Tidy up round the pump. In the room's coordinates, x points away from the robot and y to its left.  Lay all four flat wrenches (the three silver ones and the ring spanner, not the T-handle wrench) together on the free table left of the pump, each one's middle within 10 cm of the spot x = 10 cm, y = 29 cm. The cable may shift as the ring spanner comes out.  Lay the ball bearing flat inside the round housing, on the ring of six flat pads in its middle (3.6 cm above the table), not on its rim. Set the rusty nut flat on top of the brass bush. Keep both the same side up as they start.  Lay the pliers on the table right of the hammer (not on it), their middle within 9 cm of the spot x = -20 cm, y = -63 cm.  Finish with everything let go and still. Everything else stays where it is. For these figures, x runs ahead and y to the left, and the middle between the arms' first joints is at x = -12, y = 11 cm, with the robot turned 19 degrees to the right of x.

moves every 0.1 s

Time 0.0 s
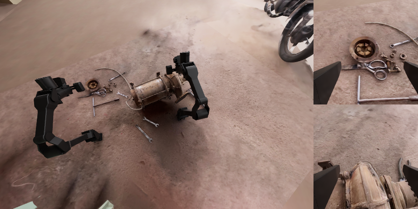C568 R538648389482565574597500523086 L350649341479563574596500527086

L500501502
L502503509498501499500
L504507519496501498500
L507510528495502497500
L510515536493502496500
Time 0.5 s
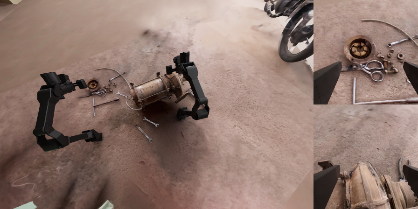C568 R538648389482565574597500523086 L352652350483568571597498525086

L513520542491502496500
L517527547490503497500
L521534549490503497500
L526541550489503497500
L529547548488503497500
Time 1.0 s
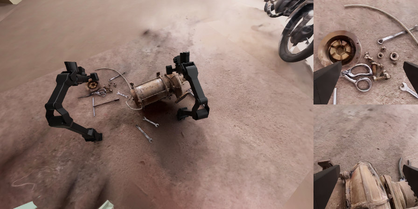C568 R538648389482565574597500523086 L362670374491581558598497520086

L532551544489503498500
L533555539489503499500
L533555533490503500500
L532554526490502500500
L529549520492502500500
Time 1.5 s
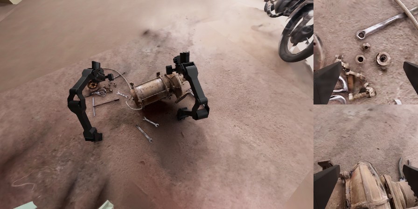C568 R538648389482565574597500523086 L378697390494591541599499516086

L524541514494502500500
L518531509496501500500
L510518505497500500500
L504506503
hold
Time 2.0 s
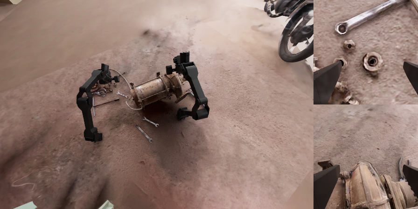C568 R538648389482565574597500523086 L384709393495593536599500515086

hold
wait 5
L501504501500500500470
L501508501500500500470
L502511501500501500474
L502511501
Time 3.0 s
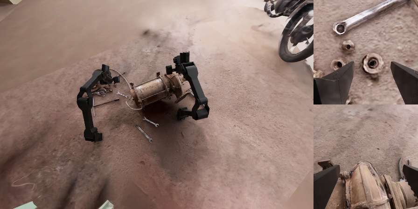C568 R538648389482565574597500523086 L384711394495593536599500515047

L502513500
L501515500
L500515500
L500512500
L500507500
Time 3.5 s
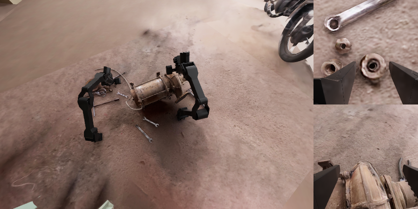C568 R538648389482565574597500523086 L385717394495593536599500514046

L500506499
L500503499
L500502500
L500501500500500500460
L500501500500500500460
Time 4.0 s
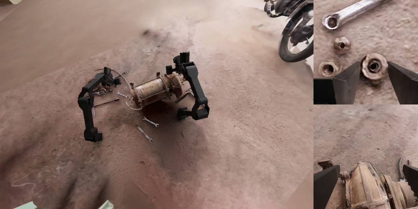C568 R538648389482565574597500523086 L385719394495593536599500514034

L500501499500500500465
L500501499500500500467
L500501499500500500467
L500500500500500500467
L501495499
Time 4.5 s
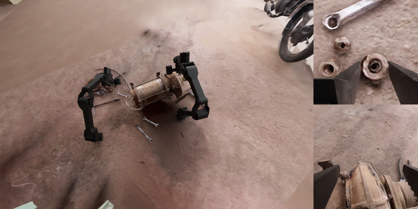C568 R538648389482565574597500523086 L385719394495593536599500514033

L500488500
L501484500
L500483501
L499483501
L499484500
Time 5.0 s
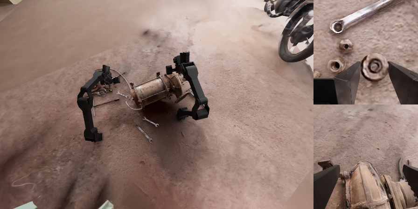C568 R538648389482565574597500523086 L385712394495593536599500514033

L500485500
L500492500
L499497500
hold
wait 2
L483496500500496500490
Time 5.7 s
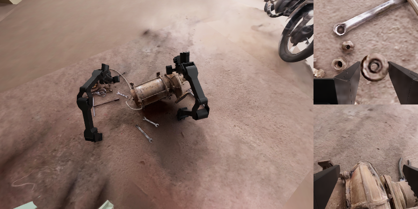C568 R538648389482565574597500523086 L384709394495593536599500515033

L441490497500487500490
L397483489500477500490
L374478476500471500490
L384481467500473501490
L424487472500482500490
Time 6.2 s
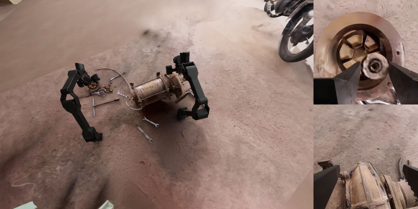C568 R538648389482565574597500523086 L335700383481593531586501551033

L471495488500492500490
L497500498
L502500501
hold
hold
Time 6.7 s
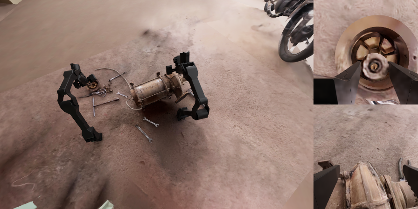C568 R538648389482565574597500523086 L332700382480593531584500555033

hold
hold
L500506501
L500512502
L499515503
L500511502
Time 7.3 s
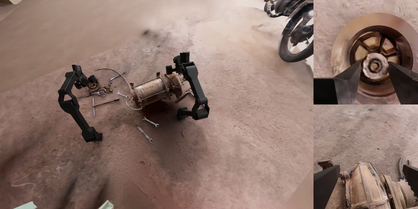C568 R538648389482565574597500523086 L332704382480593531584500555033

L499510500
L500513500
L500515501
L500510500
L500505500
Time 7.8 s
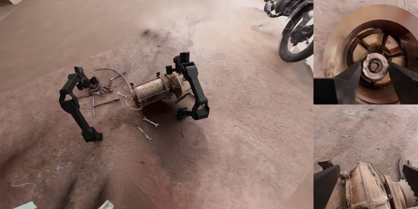C568 R538648389482565574597500523086 L332709382480593531584500554033

L500502500
hold
L500502500500500500514
L500502499500500500514
L499501500500500500513
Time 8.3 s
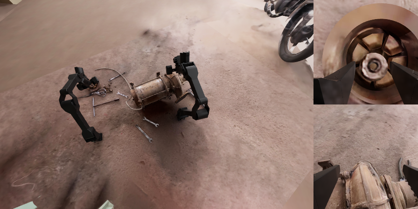C568 R538648389482565574597500523086 L332709382480593531584500554047

hold
hold
hold
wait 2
L500494499
L501488499
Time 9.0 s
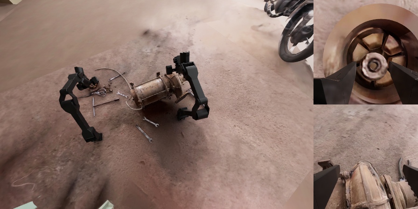C568 R538648389482565574597500523086 L332708382480593531584500554045

L500487500
L500487500500500500505
L500486500500500500505
L500485500
L500484500
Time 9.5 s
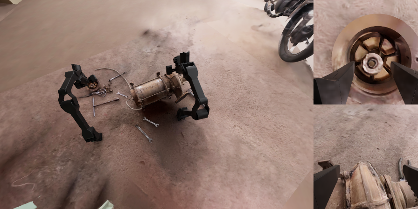C568 R538648389482565574597500523086 L332701382480593530584500554050

L500488500
L500489500
L500487500
L500484500
L500484500
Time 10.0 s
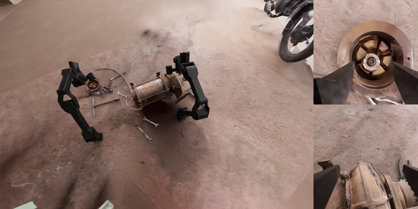C568 R538648389482565574597500523086 L332695382480593531584500554050

L500490500
L499495499
hold
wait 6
L503502504501503500500
L511506514503509500500
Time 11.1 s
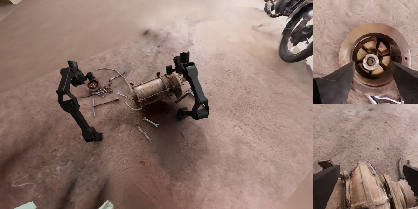C568 R538648389482565574597500523086 L332693383480593532585500552050

L523512526505518499500
L537517536507527499500
L546520542510533500500
L553521543513536501500
L558519541515538502500
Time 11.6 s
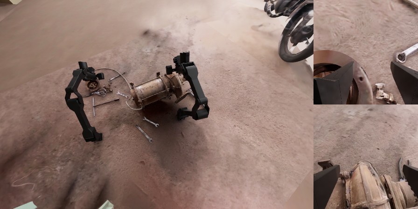C568 R538648389482565574597500523086 L353703402503586552600494503050

L558518535515537504500
L557514529515534504500
L549512522514529504500
L539508515512523503500
L523505508508514502500
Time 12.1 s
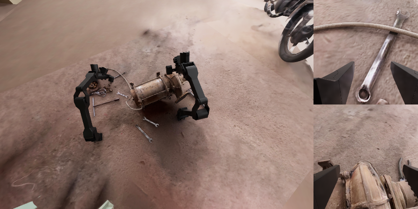C568 R538648389482565574597500523086 L377710414529573562588504453050

L509501503503505501500
hold
hold
hold
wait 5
L499505500
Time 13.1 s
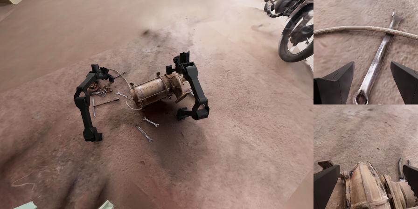C568 R538648389482565574597500523086 L378710415530572562587506452050

L498509499500499500500
L498510499
L499510499
L500508500
L500510500
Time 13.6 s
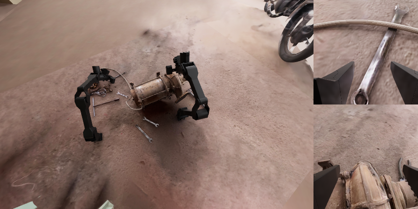C568 R538648389482565574597500523086 L377714414530572563588506452050

L500509500
L500507500
L500506499
L500504500
L500503500
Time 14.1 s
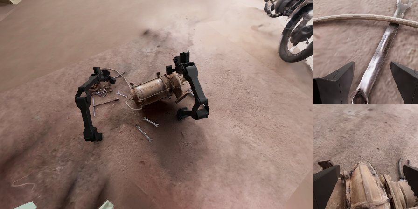C568 R538648389482565574597500523086 L377717414530572563588506452050

L500502500
L500501499500500500460
L500501500500499500460
L500501500500500500464
L499501500500500501476
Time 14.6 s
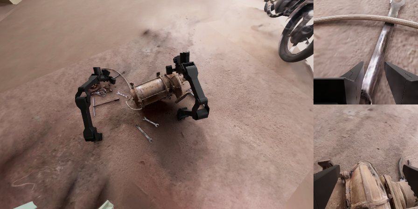C568 R538648389482565574597500523086 L377717414530572563588506453024

L501501499500500500476
L501501500500500500476
L500495500497500502490
L501488500495500505490
L501484501495500507490
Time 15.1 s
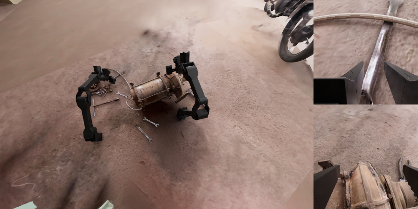C568 R538648389482565574597500523086 L378716414526576559588506452024

L500488501497499505490
L500493501
L500497501
L500497501
L500499501
L500498501
L500498501
L500498501
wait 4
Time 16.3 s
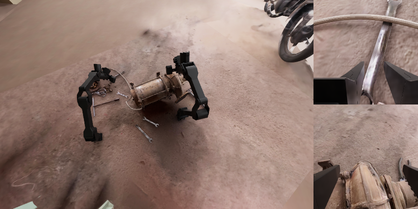C568 R538648389482565574597500523086 L378714414524578557587509452023

L496497497499500501490
L492494493499500502490
L489491492499500502490
L492495493499500502490
L493496493498500502490
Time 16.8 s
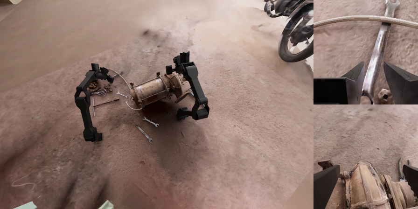C568 R538648389482565574597500523086 L374711411521580556587510452023

L491496491497500503490
L490495490497501503490
L492496493
L493496493498500502490
L491496492498500503490
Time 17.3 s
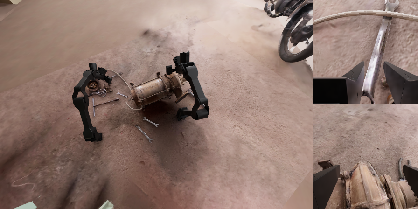C568 R538648389482565574597500523086 L370708407518583552587511452022

L490494491498500503490
L492497493
L492497493498500502490
L492497491498500503490
L490496490498500503490
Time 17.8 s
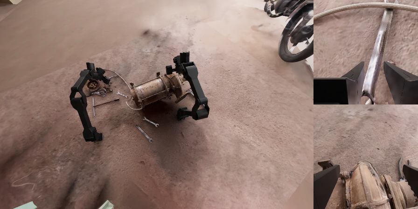C568 R538648389482565574597500523086 L366706403515586550586514451022

L492498494
L492498493498500501490
L491497492498500502490
L490496490498500503490
L493497494
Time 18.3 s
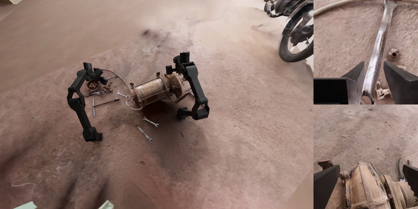C568 R538648389482565574597500523086 L361705399512587547586515451022

L493498493498500501490
L492498491498500501490
L491497491498500502490
L494498495
L495498495
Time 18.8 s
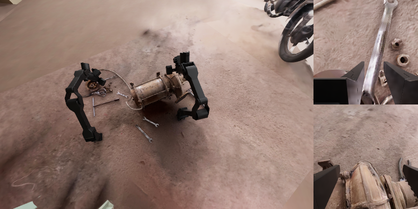C568 R538648389482565574597500523086 L358703396510589545586516451022

L494499494499500501490
L493498494
L493499494498500501490
L496499495
L499493498
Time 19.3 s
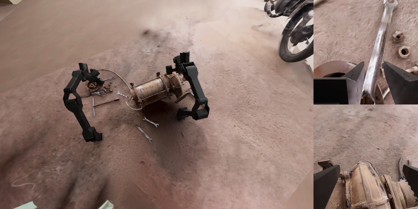C568 R538648389482565574597500523086 L355702393509590543585516450022

L500488499
L500484500
L500485500
L500487500
L501494500
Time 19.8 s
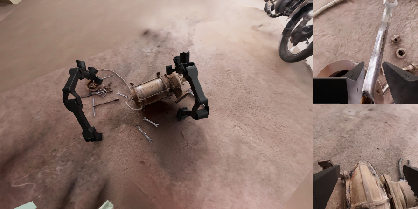C568 R538648389482565574597500523086 L355695393509590543585516450022

hold
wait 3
L501500499
L505497497
L511492494501500500490
L516489490
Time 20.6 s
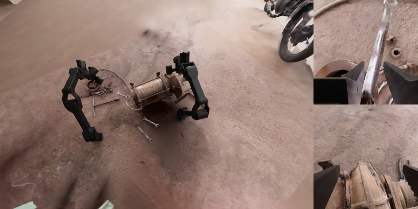C568 R538648389482565574597500523086 L358694392509590544585516450022

L520486486502499500490
L524484482
L528483478502498499490
L529483473502498499490
L530483468503498499490
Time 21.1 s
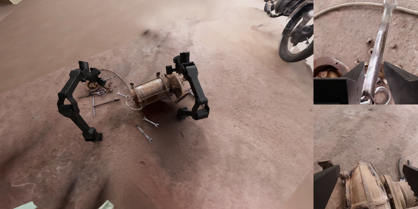C568 R538648389482565574597500523086 L371685381508588547586517453022

L531485464503498499490
L531487459503498498490
L529490455503498498490
L526494452504497498490
L524499449504497497490
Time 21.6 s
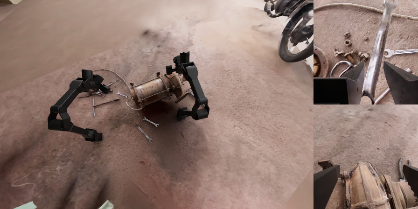C568 R538648389482565574597500523086 L386680359508585552588518457022

L521503448504497497490
L518507447504498496490
L514512447504498496490
L510517450504498496490
L508522452503498496490
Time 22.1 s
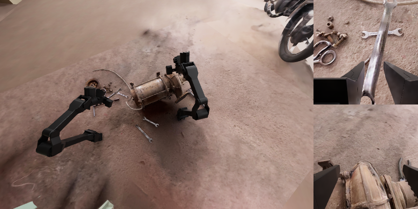C568 R538648389482565574597500523086 L394685333511580558591515461022

L505525455503498495490
L504526459503498495490
L501528464503498495490
L500528469504498495490
L499529473503499496490
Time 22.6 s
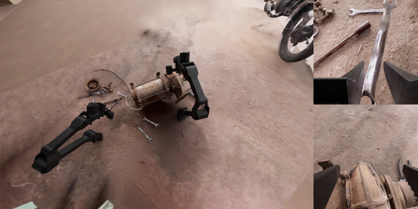C568 R538648389482565574597500523086 L395698314516576563593510465022

L499527477503499496490
L498524481502499496490
L500522485502499496490
L499518489501499497490
L499513493
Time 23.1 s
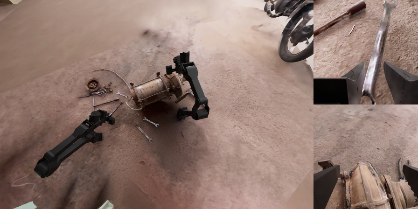C568 R538648389482565574597500523086 L395709306519573566594506466022

L500507496
L500503498
hold
hold
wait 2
L500506501
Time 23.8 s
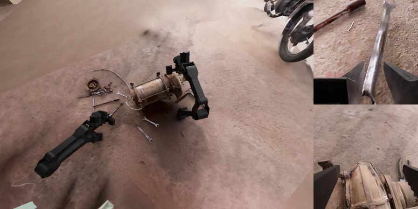C568 R538648389482565574597500523086 L395710305519573566594506466022

L500511501501500499490
L500514500
L500513500
L500510500
L500507501
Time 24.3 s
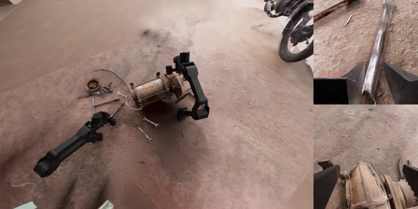C568 R538648389482565574597500523086 L395716305520572567594505467022

L500505500
L499504500
L499503500
L499503500
L499502499499499501523
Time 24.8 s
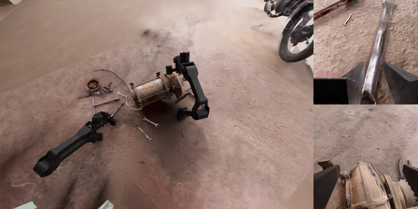C568 R538648389482565574597500523086 L395717306520571567594505467022

L499502499499499501523
L500501499500500500522
hold
hold
hold
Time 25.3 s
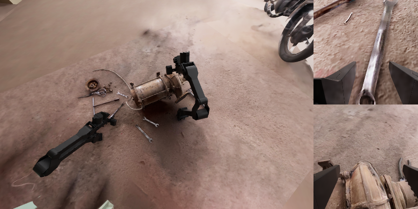C568 R538648389482565574597500523086 L395717305519572567594505467045

hold
L500494500
L500488500
L500490500
L500490500
L500487500
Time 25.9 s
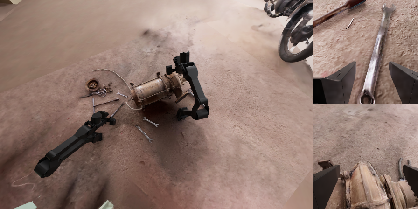C568 R538648389482565574597500523086 L395713305519572567594505467045

L499485500
L500491500
L500497500
hold
hold
L501500500499500500500
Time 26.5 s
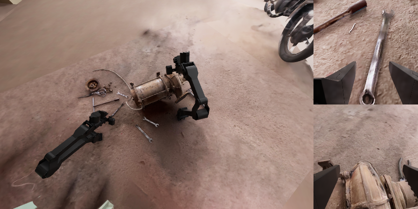C568 R538648389482565574597500523086 L395709306519572567594506467045

L501496501498498499500
L502492503496496498500
L502487506495493496500
L504484509493491495500
L505481512491489494500
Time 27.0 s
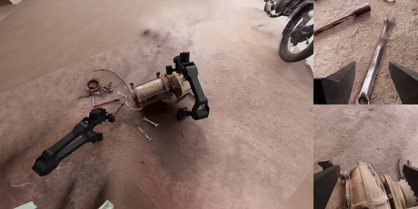C568 R538648389482565574597500523086 L396704308516576563597498477045

L507479516490488494500
L507480518489486494500
L509480522489484493500
L510481526488482493500
L512484529487481493500
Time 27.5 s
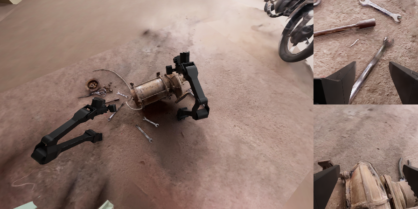C568 R538648389482565574597500523086 L400694319510586550599485506045

L513487532487479493500
L513492535487478493500
L512497537487478494500
L512501538488478495500
L511507537488477496500
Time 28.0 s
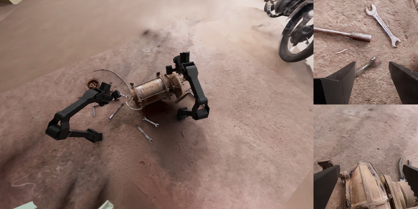C568 R538648389482565574597500523086 L406692337502595533587482546045

L510512536488477496500
L510516534489477497500
L508519532490478498500
L506522529490479498500
L504523526491481499500
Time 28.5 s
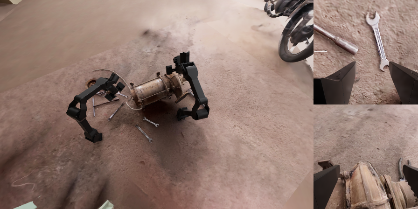C568 R538648389482565574597500523086 L410701354497599515562491578045

L503523521492482500500
L503522518493484500500
L501520515494487500500
L500517511496489500500
L500513507497492500500
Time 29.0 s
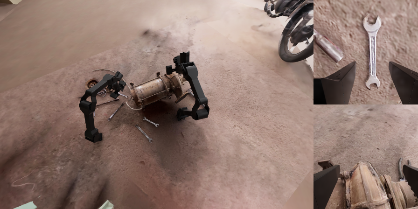C568 R538648389482565574597500523086 L410710361494600504541499591045

L500508504498496500500
L500504502
hold
hold
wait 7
L500506500
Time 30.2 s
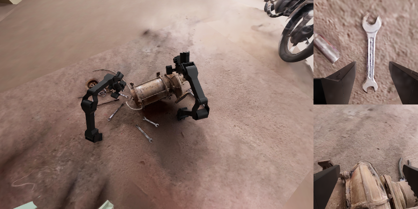C568 R538648389482565574597500523086 L411712362494600502539500592045

L500512500
L501513499
L501512499
L501511499
L500508499
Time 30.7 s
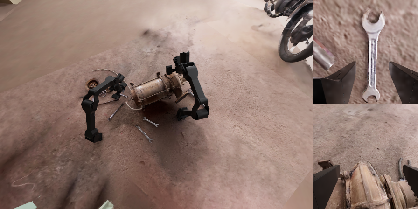C568 R538648389482565574597500523086 L411718362494600502539500592045

L501506500
L501504500
L500503500
L500502499
L500501500500500500460
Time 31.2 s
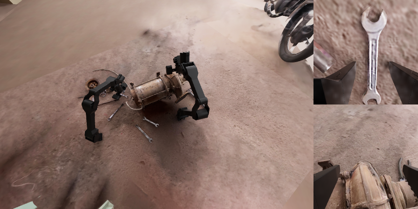C568 R538648389482565574597500523086 L411719362494600502539500592037

L500501499500500501460
L500501499500500501470
L500500500500500500476
L500501499500500500476
L501500499500500500476
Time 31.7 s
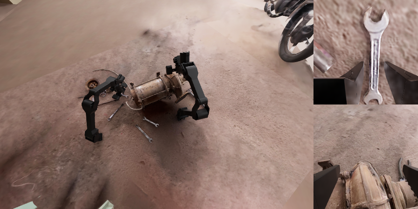C568 R538648389482565574597500523086 L411719361494600502539500592024

L500494500
L500488500
L499485500
L500484500
L500484500
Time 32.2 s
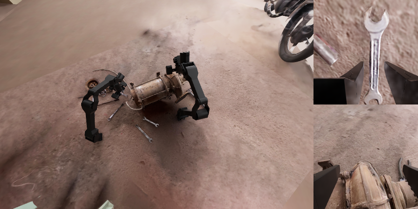C568 R538648389482565574597500523086 L411714361493600502539501592024

L500489500
L500496500
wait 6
L499499500500501500490
L498499499500503500490
L497498497500505500490
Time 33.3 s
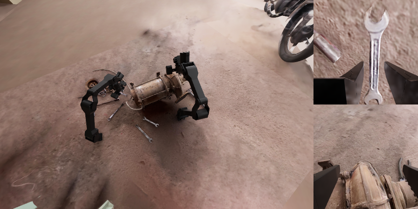C568 R538648389482565574597500523086 L411712361494600502541500591024

L495498495500508500490
L494497493499511500490
L493496491499514500490
L491496489499516500490
L490496488499517500490
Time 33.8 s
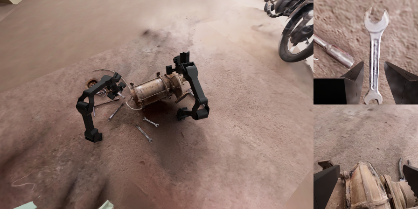C568 R538648389482565574597500523086 L407710357495600503560501580024

L489496487499519500490
L489495486500521500490
L488496484500522500490
L488497482499523500490
L487498480499524500490
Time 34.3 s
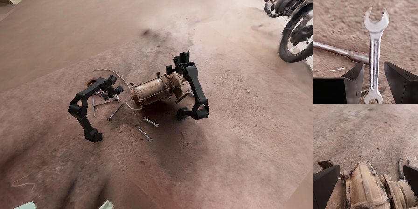C568 R538648389482565574597500523086 L401708349497600503585501552024

L487499479499524500490
L487499479500525501490
L487500478500525500490
L487501477500526500490
L488502477500525500490
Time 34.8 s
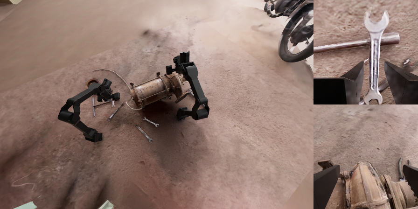C568 R538648389482565574597500523086 L395707338500600504599500511024

L489502477501525501490
L489503476501524500490
L489504477501524500490
L490505478500523500490
L491506479500521501490
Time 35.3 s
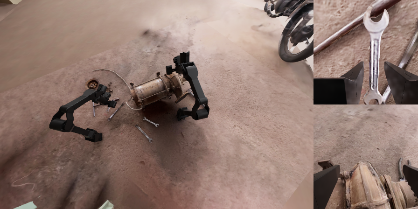C568 R538648389482565574597500523086 L390708326502600505596499471024

L492506480501520501490
L493506481501518500490
L494505483501517500490
L495505485501514500490
L496504488501512501490
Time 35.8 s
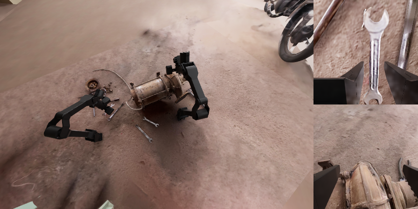C568 R538648389482565574597500523086 L387711317504600506583500445024

L497504489500510500490
L497503493500507500490
L498502496500504500490
hold
hold
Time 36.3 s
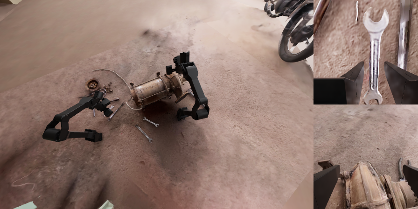C568 R538648389482565574597500523086 L386712315504600506578500438024

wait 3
L500506500
L500512500
L500514499
L500512500
L500511500
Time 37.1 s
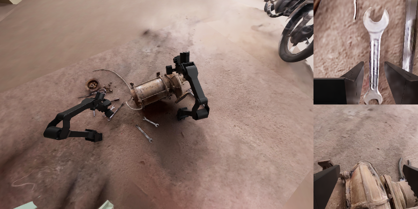C568 R538648389482565574597500523086 L386717315504600506578500438024

L500508500
L500506500
L500504500
L500502500
L500502499
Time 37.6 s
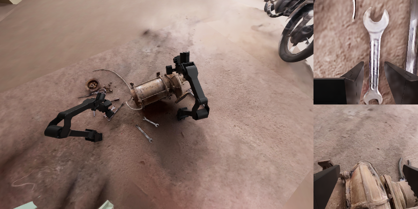C568 R538648389482565574597500523086 L386719315504600506578500438024

L500501500499500500515
L499501500499501500515
L500500500500501500514
hold
hold
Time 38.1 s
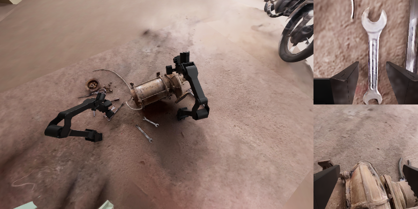C568 R538648389482565574597500523086 L386719315505600505578500437037

hold
hold
L500495500
L500491500
L500487500500500500505
L500486500500500500505
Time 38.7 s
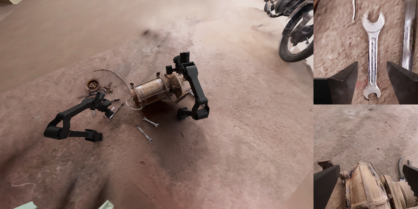C568 R538648389482565574597500523086 L386716315505600505578500437041

L500485500
L500488499
L500493500
hold
hold
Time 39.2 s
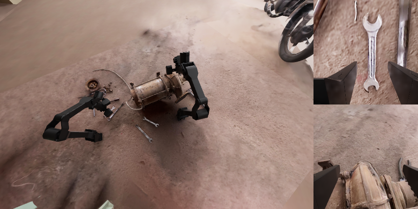C568 R538648389482565574597500523086 L386712315505600505578500437042

hold
L505500499500503500500
L516499496500511500500
L530498491500522501500
L541497486500532501500
L548496480500538501500
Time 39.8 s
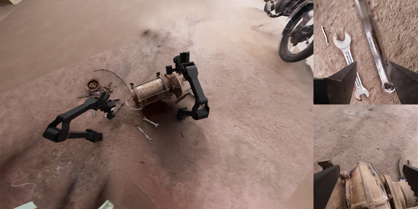C568 R538648389482565574597500523086 L399711311505600504552500415042

L549496474500540500500
L545497470500539500500
L538498470499534501500
L529497474500527501500
L517498483500517500500
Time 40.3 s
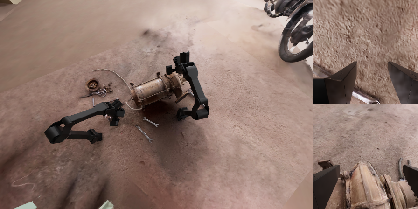C568 R538648389482565574597500523086 L417709298506600499498500400042

L506500493500508500500
L502500499
hold
hold
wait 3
L506499499500502500500
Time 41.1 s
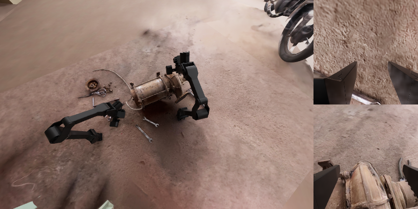C568 R538648389482565574597500523086 L419709297506600499493500400042

L524498497500508500500
L548495493500516499500
L569495483500523499500
L581497469500527499500
L585501453500529499500
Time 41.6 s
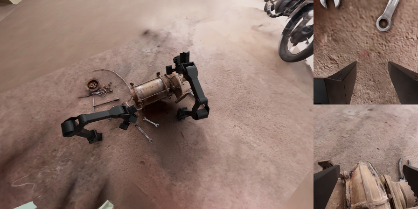C568 R538648389482565574597500523086 L448708289506600497460500408042

L579505441500528499500
L566508438500525500500
L549508444500520500500
L529506463500513500500
L511503485500505500500
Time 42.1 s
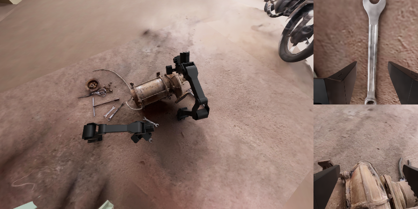C568 R538648389482565574597500523086 L474712265505600495431500428042

L502500498
hold
hold
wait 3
L498506501
L497511500
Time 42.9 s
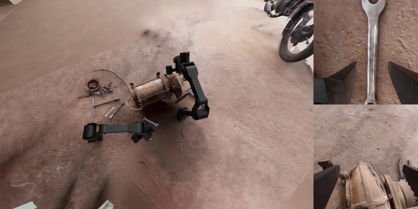C568 R538648389482565574597500523086 L473713265505600495431500428042

L497515500
L500515500
L500512500
L500508500
L501505500
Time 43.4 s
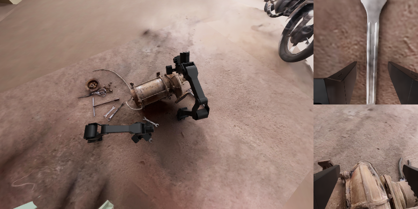C568 R538648389482565574597500523086 L473719265505600495431500428042

L501503500
hold
L500501501500500500460
L500500501500500500460
L500500500500500500472
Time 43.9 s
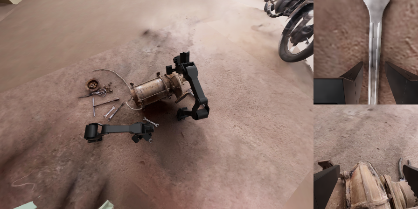C568 R538648389482565574597500523086 L473719265505600495431500428025

L500500500500500500475
L500500500500500500475
L499500500500500500475
L500498500
L500496500
L495493500
L491491499
L489491498
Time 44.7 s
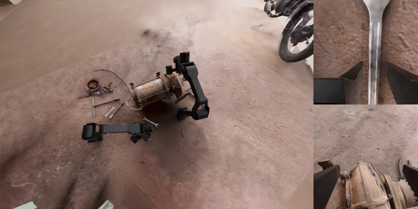C568 R538648389482565574597500523086 L470717265505600495431500428025

L488491498
L488491497
L488491498
L489491498
L492494499
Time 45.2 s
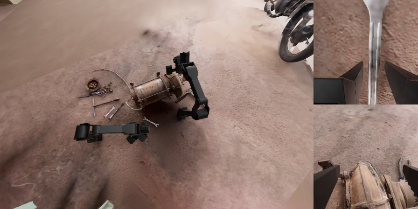C568 R538648389482565574597500523086 L465713264505600495431500428025

L497497500
hold
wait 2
L499498503500498500490
L493497512500491500490
L485496525500481500490
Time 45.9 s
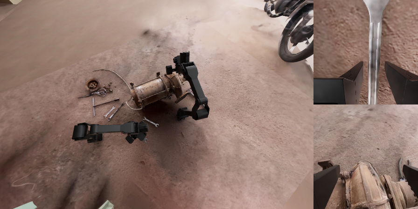C568 R538648389482565574597500523086 L462711266505600495437500422025

L475497535500472500490
L467496541500465500490
L459497543500460500490
L452498542499456500490
L448500539499454500490
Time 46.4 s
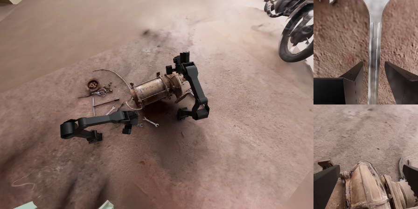C568 R538648389482565574597500523086 L443710286506600500499500400025

L446501533500454499490
L446502526500455499490
L448504519500458500490
L454505514500462499490
L463505508500468499490
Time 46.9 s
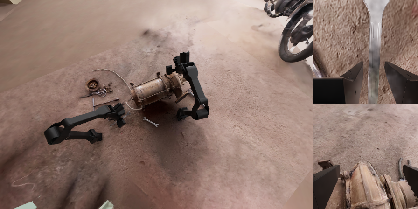C568 R538648389482565574597500523086 L418711296505600505566500425025

L472504504500476499490
L483502502500486500490
L493501501500495500490
hold
hold
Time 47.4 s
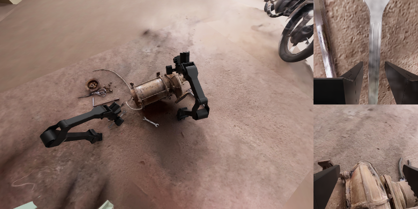C568 R538648389482565574597500523086 L412712296504600506578500438025

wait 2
L499504505
L498507509
L498509512
L498509512
L498508512
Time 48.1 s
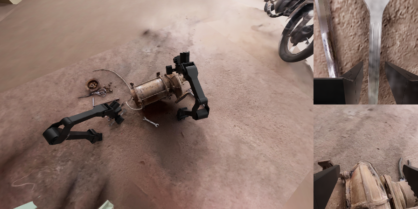C568 R538648389482565574597500523086 L411715301504600506578500438025

L498507511
L499506510
L499506509
L499504507
L500502503
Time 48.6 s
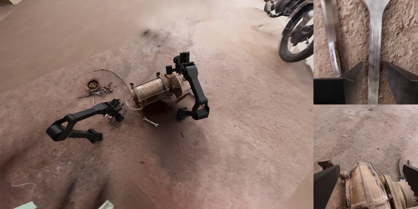C568 R538648389482565574597500523086 L410718305504600506578500438025

L500502501
L500502501
L500503500
L500502500
L500502499
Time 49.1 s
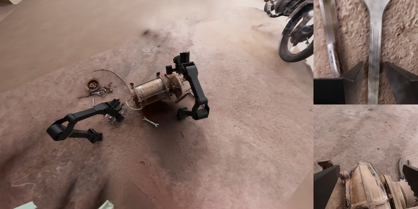C568 R538648389482565574597500523086 L410719305504600506578500437025

L500501500500500500514
L500500501500500500514
L500500501500500500513
hold
hold
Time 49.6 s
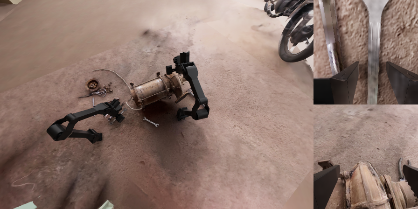C568 R538648389482565574597500523086 L410719305504600506578500437037

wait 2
L500494499
L500488500
L500490500
L500490499500500500507
L501487500500500500507
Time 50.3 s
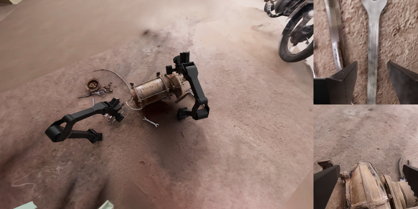C568 R538648389482565574597500523086 L410714305504600506578500437043

L501485500
L500491499
L500497500
hold
hold
L504499498500503500500
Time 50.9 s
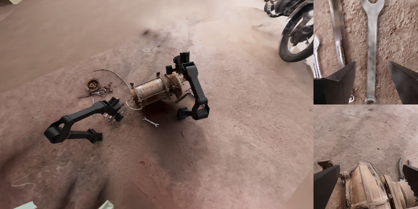C568 R538648389482565574597500523086 L410711305504600505578500437045

L513496495501512500500
L526490489501525500500
L536486481501536500500
L543483473501543500500
L546481465502548500500
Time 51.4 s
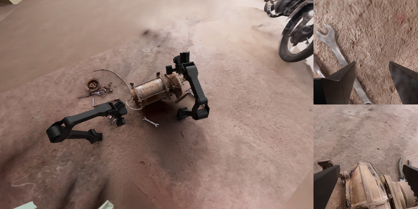C568 R538648389482565574597500523086 L426705297507600504534501406045

L545480458502550499500
L541481453502550499500
L535482453502546499500
L527483458502540499500
L518488466501531499500
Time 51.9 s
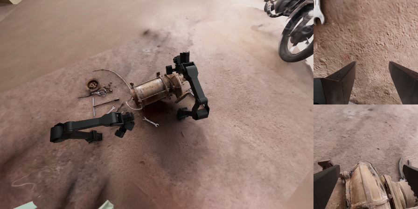C568 R538648389482565574597500523086 L444697276511599499457504410045

L510493478501519500500
L504497491501507500500
hold
hold
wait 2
L503500501
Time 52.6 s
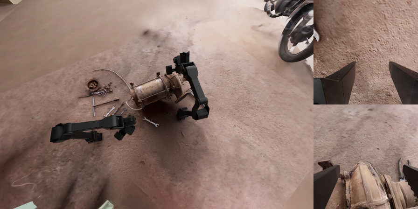C568 R538648389482565574597500523086 L446695272511599498447504415045

L511500504
L524499509499499501500
L535500513
L543503516
L548508519500499501500
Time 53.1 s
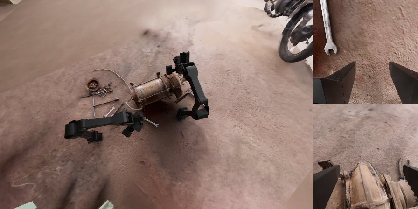C568 R538648389482565574597500523086 L461697278510599498449503414045

L550513520
L548518521499498502500
L544522520
L538524518500499501500
L531523516500499501500
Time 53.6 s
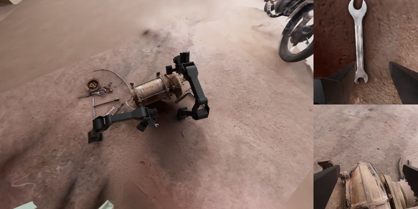C568 R538648389482565574597500523086 L483707289507600497451501413045

L522519511
L513512506
L505505503
L502500501
hold
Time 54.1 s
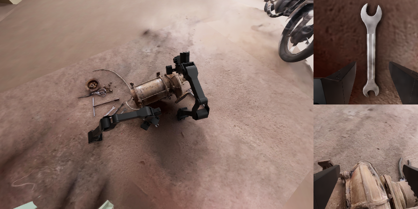C568 R538648389482565574597500523086 L487712291506600497451500413045

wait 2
L501506500
L501511500
L500514500500499500500
L500513500
L500511500500499500500
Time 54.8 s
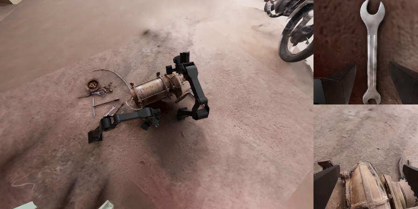C568 R538648389482565574597500523086 L487717291507600497451500413045

L500508501
L500505500
L500504500
L500503500
hold
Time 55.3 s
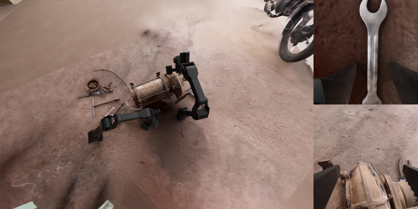C568 R538648389482565574597500523086 L487719291506600497452500412045

L500501500500499500460
L500501500500499500460
L500500500500500500470
L500500500499500500473
L500500500500500500473
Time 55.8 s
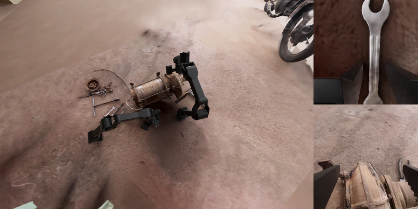C568 R538648389482565574597500523086 L487719291507600497452500412027

L500500500500500500473
L500494500
L500488500
L500484500
L500484500
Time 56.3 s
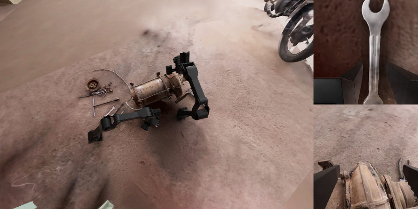C568 R538648389482565574597500523086 L487715291506600497452500412027

L500484500
L500490500
L500496500
hold
hold
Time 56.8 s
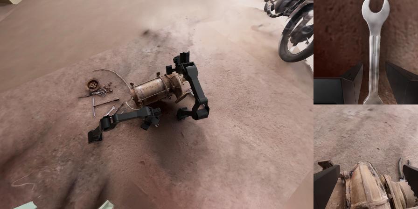C568 R538648389482565574597500523086 L487712291506600497452500412027

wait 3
L497498498500499501490
L489496491500498502490
L476495482499496505490
L465495475499494507490
L456495473499492508490
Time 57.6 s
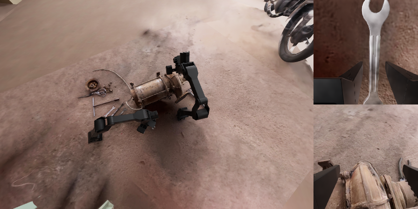C568 R538648389482565574597500523086 L476710283499600496458496409027

L451495473499491508490
L449497474500492508490
L452498478501493507490
L461500483501495505490
L475501489500497503490
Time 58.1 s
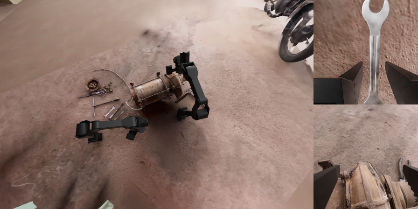C568 R538648389482565574597500523086 L455707272488599496470493405027

L490501496
L498500500
hold
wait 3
L497500504501496500490
L488500515502486498490
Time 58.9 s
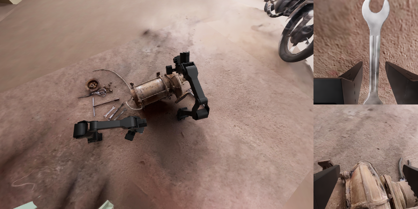C568 R538648389482565574597500523086 L452707273489599496475493404027

L474501528503473496490
L462502537504461495490
L453504539504454494490
L448506536504451493490
L447509530504452493490
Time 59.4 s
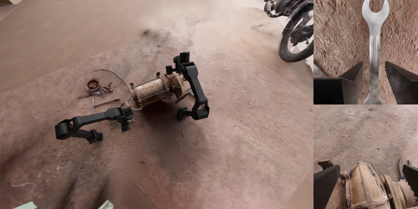C568 R538648389482565574597500523086 L431709289500600500545500411027

L452510521504457494490
L461509513503466495490
L476506507502479497490
L491503503501492498490
hold
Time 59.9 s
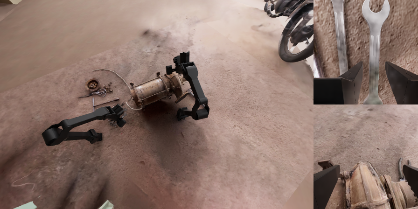C568 R538648389482565574597500523086 L417712294504600506577500437027

hold
hold
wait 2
L500506499
L500512500
L500515500
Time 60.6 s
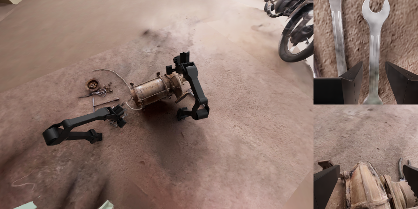C568 R538648389482565574597500523086 L417715294505600506577500436027

L500515500
L500513500
L500507501
L500504500
L500502500
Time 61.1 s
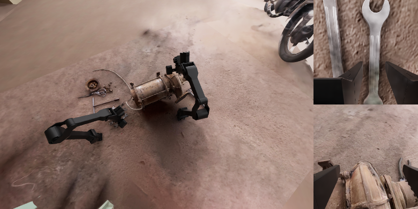C568 R538648389482565574597500523086 L417719294505600506577500436027

L501502500
L500501500500500501514
L499501500500500501514
L500500500500500500514
hold
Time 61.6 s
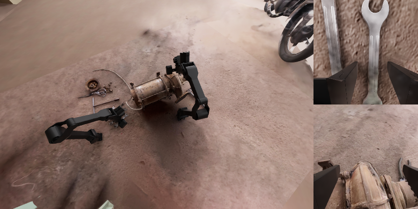C568 R538648389482565574597500523086 L418719294504600506577500436040

hold
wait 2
L500496500
L500491500
L501486501500500500492
L500485500500500500492
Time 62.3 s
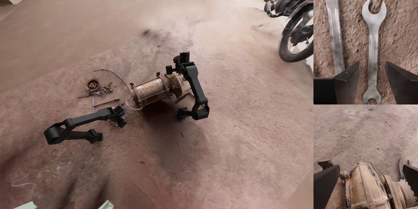C568 R538648389482565574597500523086 L417716294504600505577500436032

L500485500
L500485500
L501484500
L500489500
L500495500
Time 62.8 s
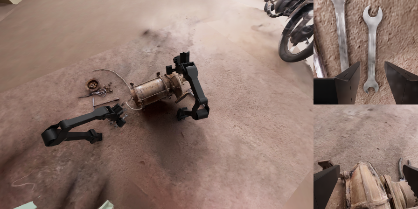C568 R538648389482565574597500523086 L417709294504600505577500436033

hold
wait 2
L500498507500499500500
L498493525498495501500
L492489545497491502500
L484487559496489502500
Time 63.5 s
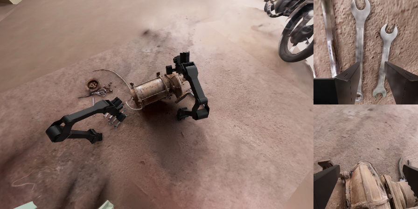C568 R538648389482565574597500523086 L415706306502600503582500443033

L476489562495488501500
L473493554495490500500
L479497535497493500500
L491499514
L499500502
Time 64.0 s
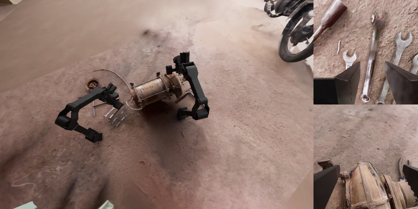C568 R538648389482565574597500523086 L406704324501600498589498454033

hold
hold
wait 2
L500500506
L500499522503498498500
L499498543506496496500
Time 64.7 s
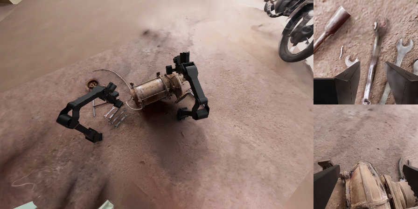C568 R538648389482565574597500523086 L406704330503600500590497456033

L496497562510494495500
L489498577512492495500
L480500586513492495500
L469501590514491495500
L460503588515491496500
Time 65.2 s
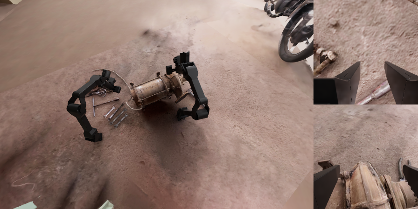C568 R538648389482565574597500523086 L396705370510597522595497469033

L455504581515491497500
L452504570514492498500
L454505556512493499500
L462505540509495500500
L476503523505497501500
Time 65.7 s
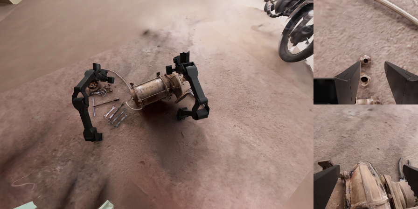C568 R538648389482565574597500523086 L374708398508590542598500481033

L491501509
L500500503
hold
hold
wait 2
L499507500
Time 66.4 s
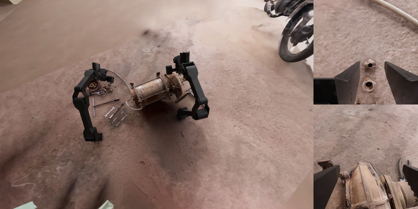C568 R538648389482565574597500523086 L373708400508590543598501481033

L500512500
L499515500
L500514500
L499513500
L501511500
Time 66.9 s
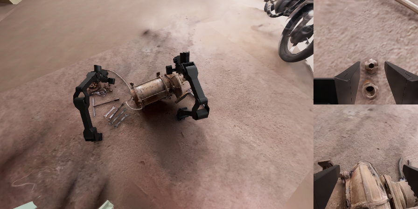C568 R538648389482565574597500523086 L373715400508590543598501481033

L500511500
L500507501
L499506500
L500505500
L500503500
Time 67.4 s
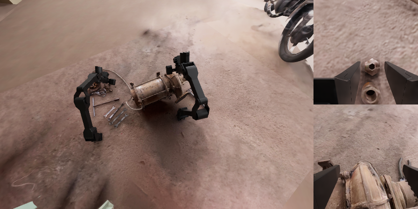C568 R538648389482565574597500523086 L373718400508590543598501481033

hold
L500501500500501500467
L500501500500501500467
L500501500500500500482
L500500500500500500484
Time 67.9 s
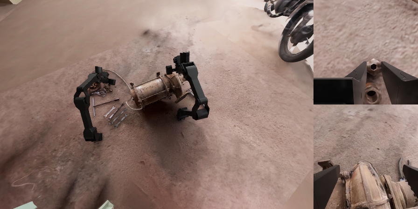C568 R538648389482565574597500523086 L373718400508590543598501480016

L499500500500500500484
L501500500500500500484
L500494500
L501488499
L500484499
L500483501
L500486500
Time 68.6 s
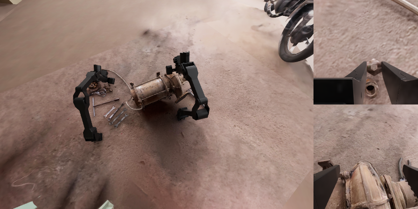C568 R538648389482565574597500523086 L373713400508590543598501480016

L500492500
L500497500
hold
hold
hold
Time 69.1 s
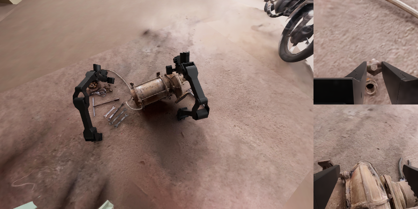C568 R538648389482565574597500523086 L373712399508590543598501480016

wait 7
L498500495
L496501489
L495501486
L496501487
L497501488
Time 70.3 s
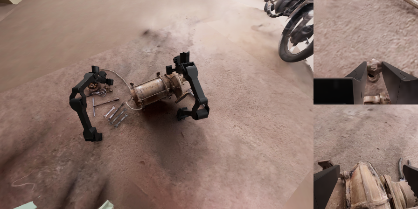C568 R538648389482565574597500523086 L371711394507590543598501481016

L497502490
L498502490
L499501494
L499503498
L500506500
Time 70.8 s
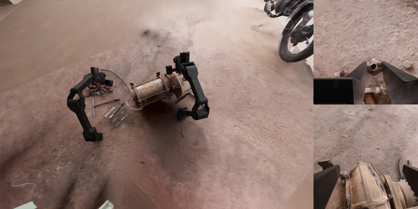C568 R538648389482565574597500523086 L371712392507590544598501481016

L500506499
L500505499
L500503499
L500503499
L500503499
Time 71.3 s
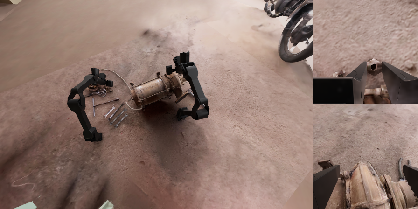C568 R538648389482565574597500523086 L371713391507590544598501481016

L500502499499500500516
L500501499499500500516
L500501500499500500515
hold
hold
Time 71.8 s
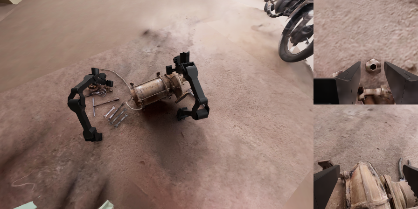C568 R538648389482565574597500523086 L371714391507590543598501481032

hold
hold
L500495500
L500488500
L500490499
L500490500501500500506
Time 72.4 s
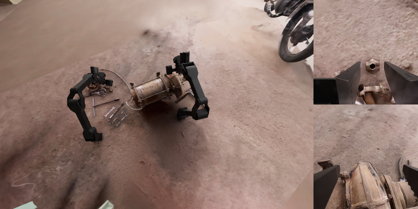C568 R538648389482565574597500523086 L371711391507590543598501481033

L499490500500500500506
L500492500
L500496500
hold
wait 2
L500487493
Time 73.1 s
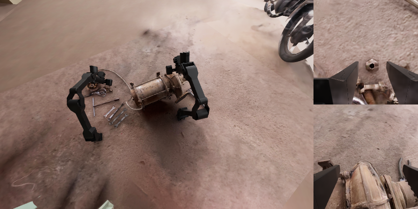C568 R538648389482565574597500523086 L371708391507590543598501481038

L500459476
L500439460
L500448463
L500477481
L500496495
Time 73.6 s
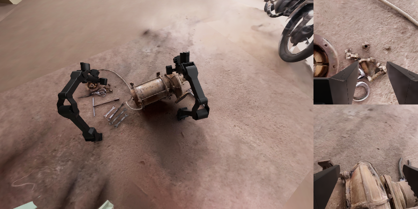C568 R538648389482565574597500523086 L371688379508590543598501481038

hold
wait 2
R501501502
R503505507497502500500
R506511515493504499500
R510516523490505499500
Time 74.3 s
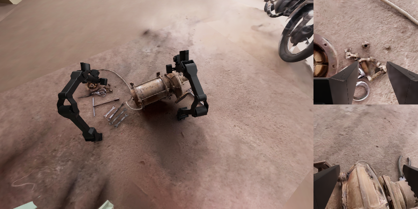C568 R539651393485570570598501520086 L371688379508590543598501481038

R515523528487507499500
R518529532485508499500
R521536534484509499500
R525542535483510499500
R529547534482511499500
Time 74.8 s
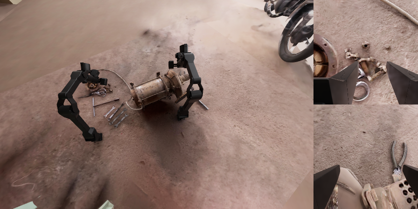C568 R549669410496587550600502505086 L371688379508590543598501481038

R532551530481511500500
R533555526481511501500
R533558520481510501500
R532556515483510501500
R530552510485509501500
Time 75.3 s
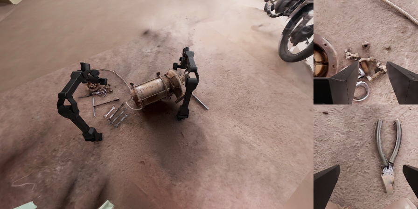C568 R565697420502598520599501486086 L371688379508590543598501481038

R526547506487508502500
R522539503489506501500
R516530500491505501500
R510517500495503501500
R503506500
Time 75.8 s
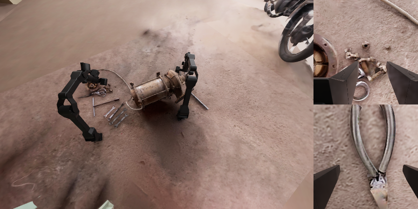C568 R574712421502600505597500477086 L371688379508590543598501481038

hold
hold
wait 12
R503502506503495499488
R506504511506490498488
R506503512507488498500
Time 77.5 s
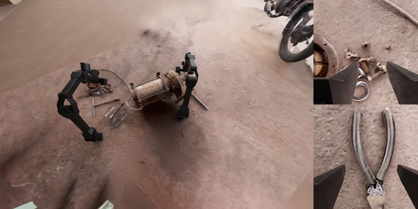C568 R575713424502599510599499485073 L371688379508590543598501481038

R503507506503494499500
R501511502
R500513500
R500511500
R500507500
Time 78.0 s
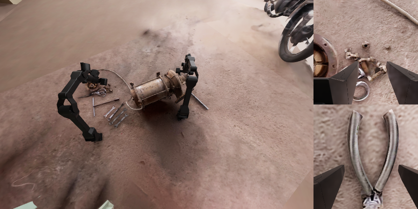C568 R576718425502599512599499488074 L371688379508590543598501481038

R499504500
R500503500
R500503500
R500502500
R500501500500500500460
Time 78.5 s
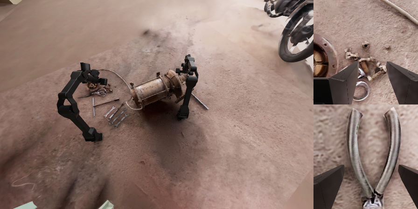C568 R576719424502599512599499488067 L371688379508590543598501481038

R500501500500500500460
R500501500500500500460
R500500501500500500460
R500501500500500500460
R500500500500500500460
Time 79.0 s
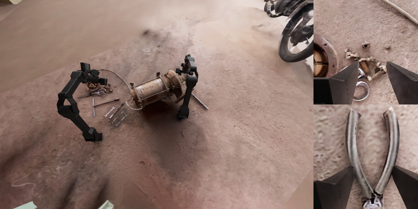C568 R576719424502599512599499488046 L371688379508590543598501481038

R500494500
R500489500
R500485499
R500483500
R500482501
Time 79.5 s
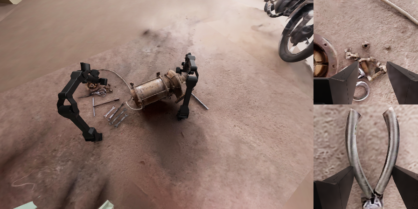C568 R576714424502599511599499488046 L371688379508590543598501481038

R500487501
R500494501
R500498501
hold
R500498501
hold
R500497501
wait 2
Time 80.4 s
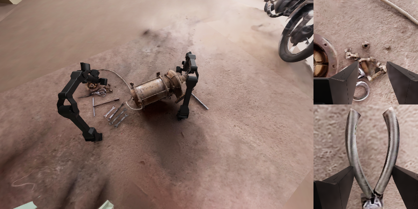C568 R576712425502599511599499488046 L371688379508590543598501481038

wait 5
R520495493501505500490
R561484474503516500490
R592476454504526499490
R578480455503523499490
R535491477501511500490
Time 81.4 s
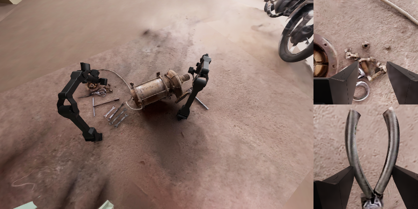C568 R605704410507599515592499460046 L371688379508590543598501481038

R504499496
R498501501
hold
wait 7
R509501493500503500490
R534506473499510500490
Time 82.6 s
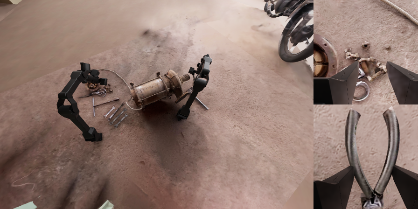C568 R607704408506599514591500458046 L371688379508590543598501481038

R559511448498519500490
R570515426498525501490
R564516417498526501490
R548514425499523501490
R527509450499515501490
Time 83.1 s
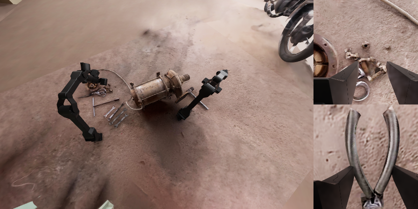C568 R636711374510599508568499426046 L371688379508590543598501481038

R510503480500506500490
R501500497
hold
hold
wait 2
R500505500
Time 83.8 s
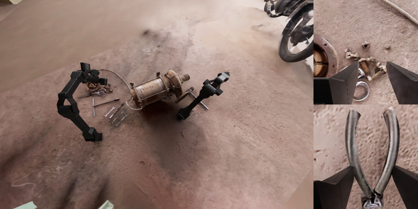C568 R637712371510599508566499425046 L371688379508590543598501481038

R500510500
R500512500
R500510499
R500510500
R500509500
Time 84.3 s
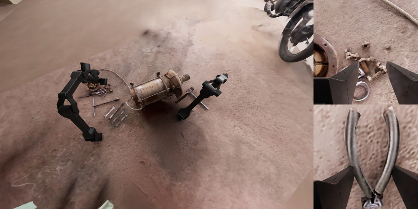C568 R637717371510599508566499425046 L371688379508590543598501481038

R500509500
R500506499
R500503500
R500503500
hold
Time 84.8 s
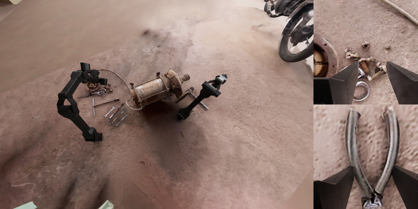C568 R637719371510599508566499424046 L371688379508590543598501481038

R500501500
R499502499499500501523
R499501499499500501523
R500501499500500500522
hold
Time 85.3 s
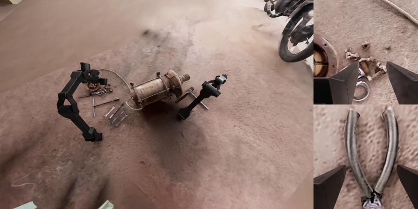C568 R637719371510599508566499424068 L371688379508590543598501481038

hold
hold
hold
hold
R500494501
R500487501
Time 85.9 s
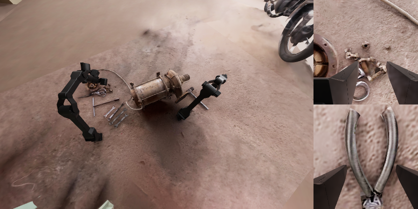C568 R637718371510599508566499425067 L371688379508590543598501481038

R501486500
R500490500500500500507
R500493499500501500507
R500496500
hold
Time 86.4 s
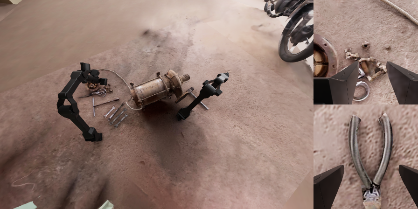C568 R637713371510599508565500424075 L371688379508590543598501481038

hold
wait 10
R495487496
R482459484
R470438475
R472448476
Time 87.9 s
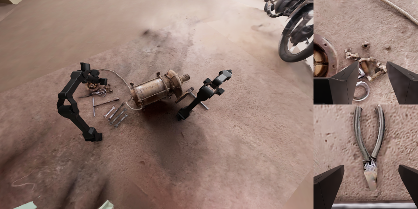C568 R629697364510599508565500424074 L371688379508590543598501481038

R485477487
R497496497
hold
hold
hold
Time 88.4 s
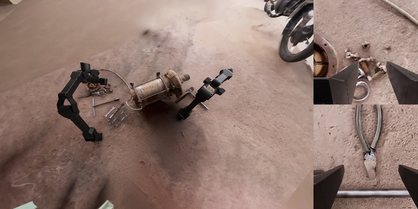C568 R627693363510599508565500424074 L371688379508590543598501481038

hold
hold
hold
hold
hold
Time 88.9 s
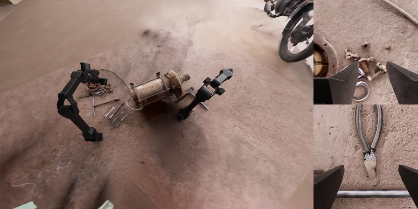C568 R627693363510599508565500424074 L371688379508590543598501481038

hold
hold
hold
hold
hold
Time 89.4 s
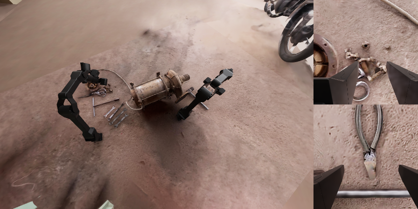C568 R627693363510599508565500424074 L371688379508590543598501481038

done
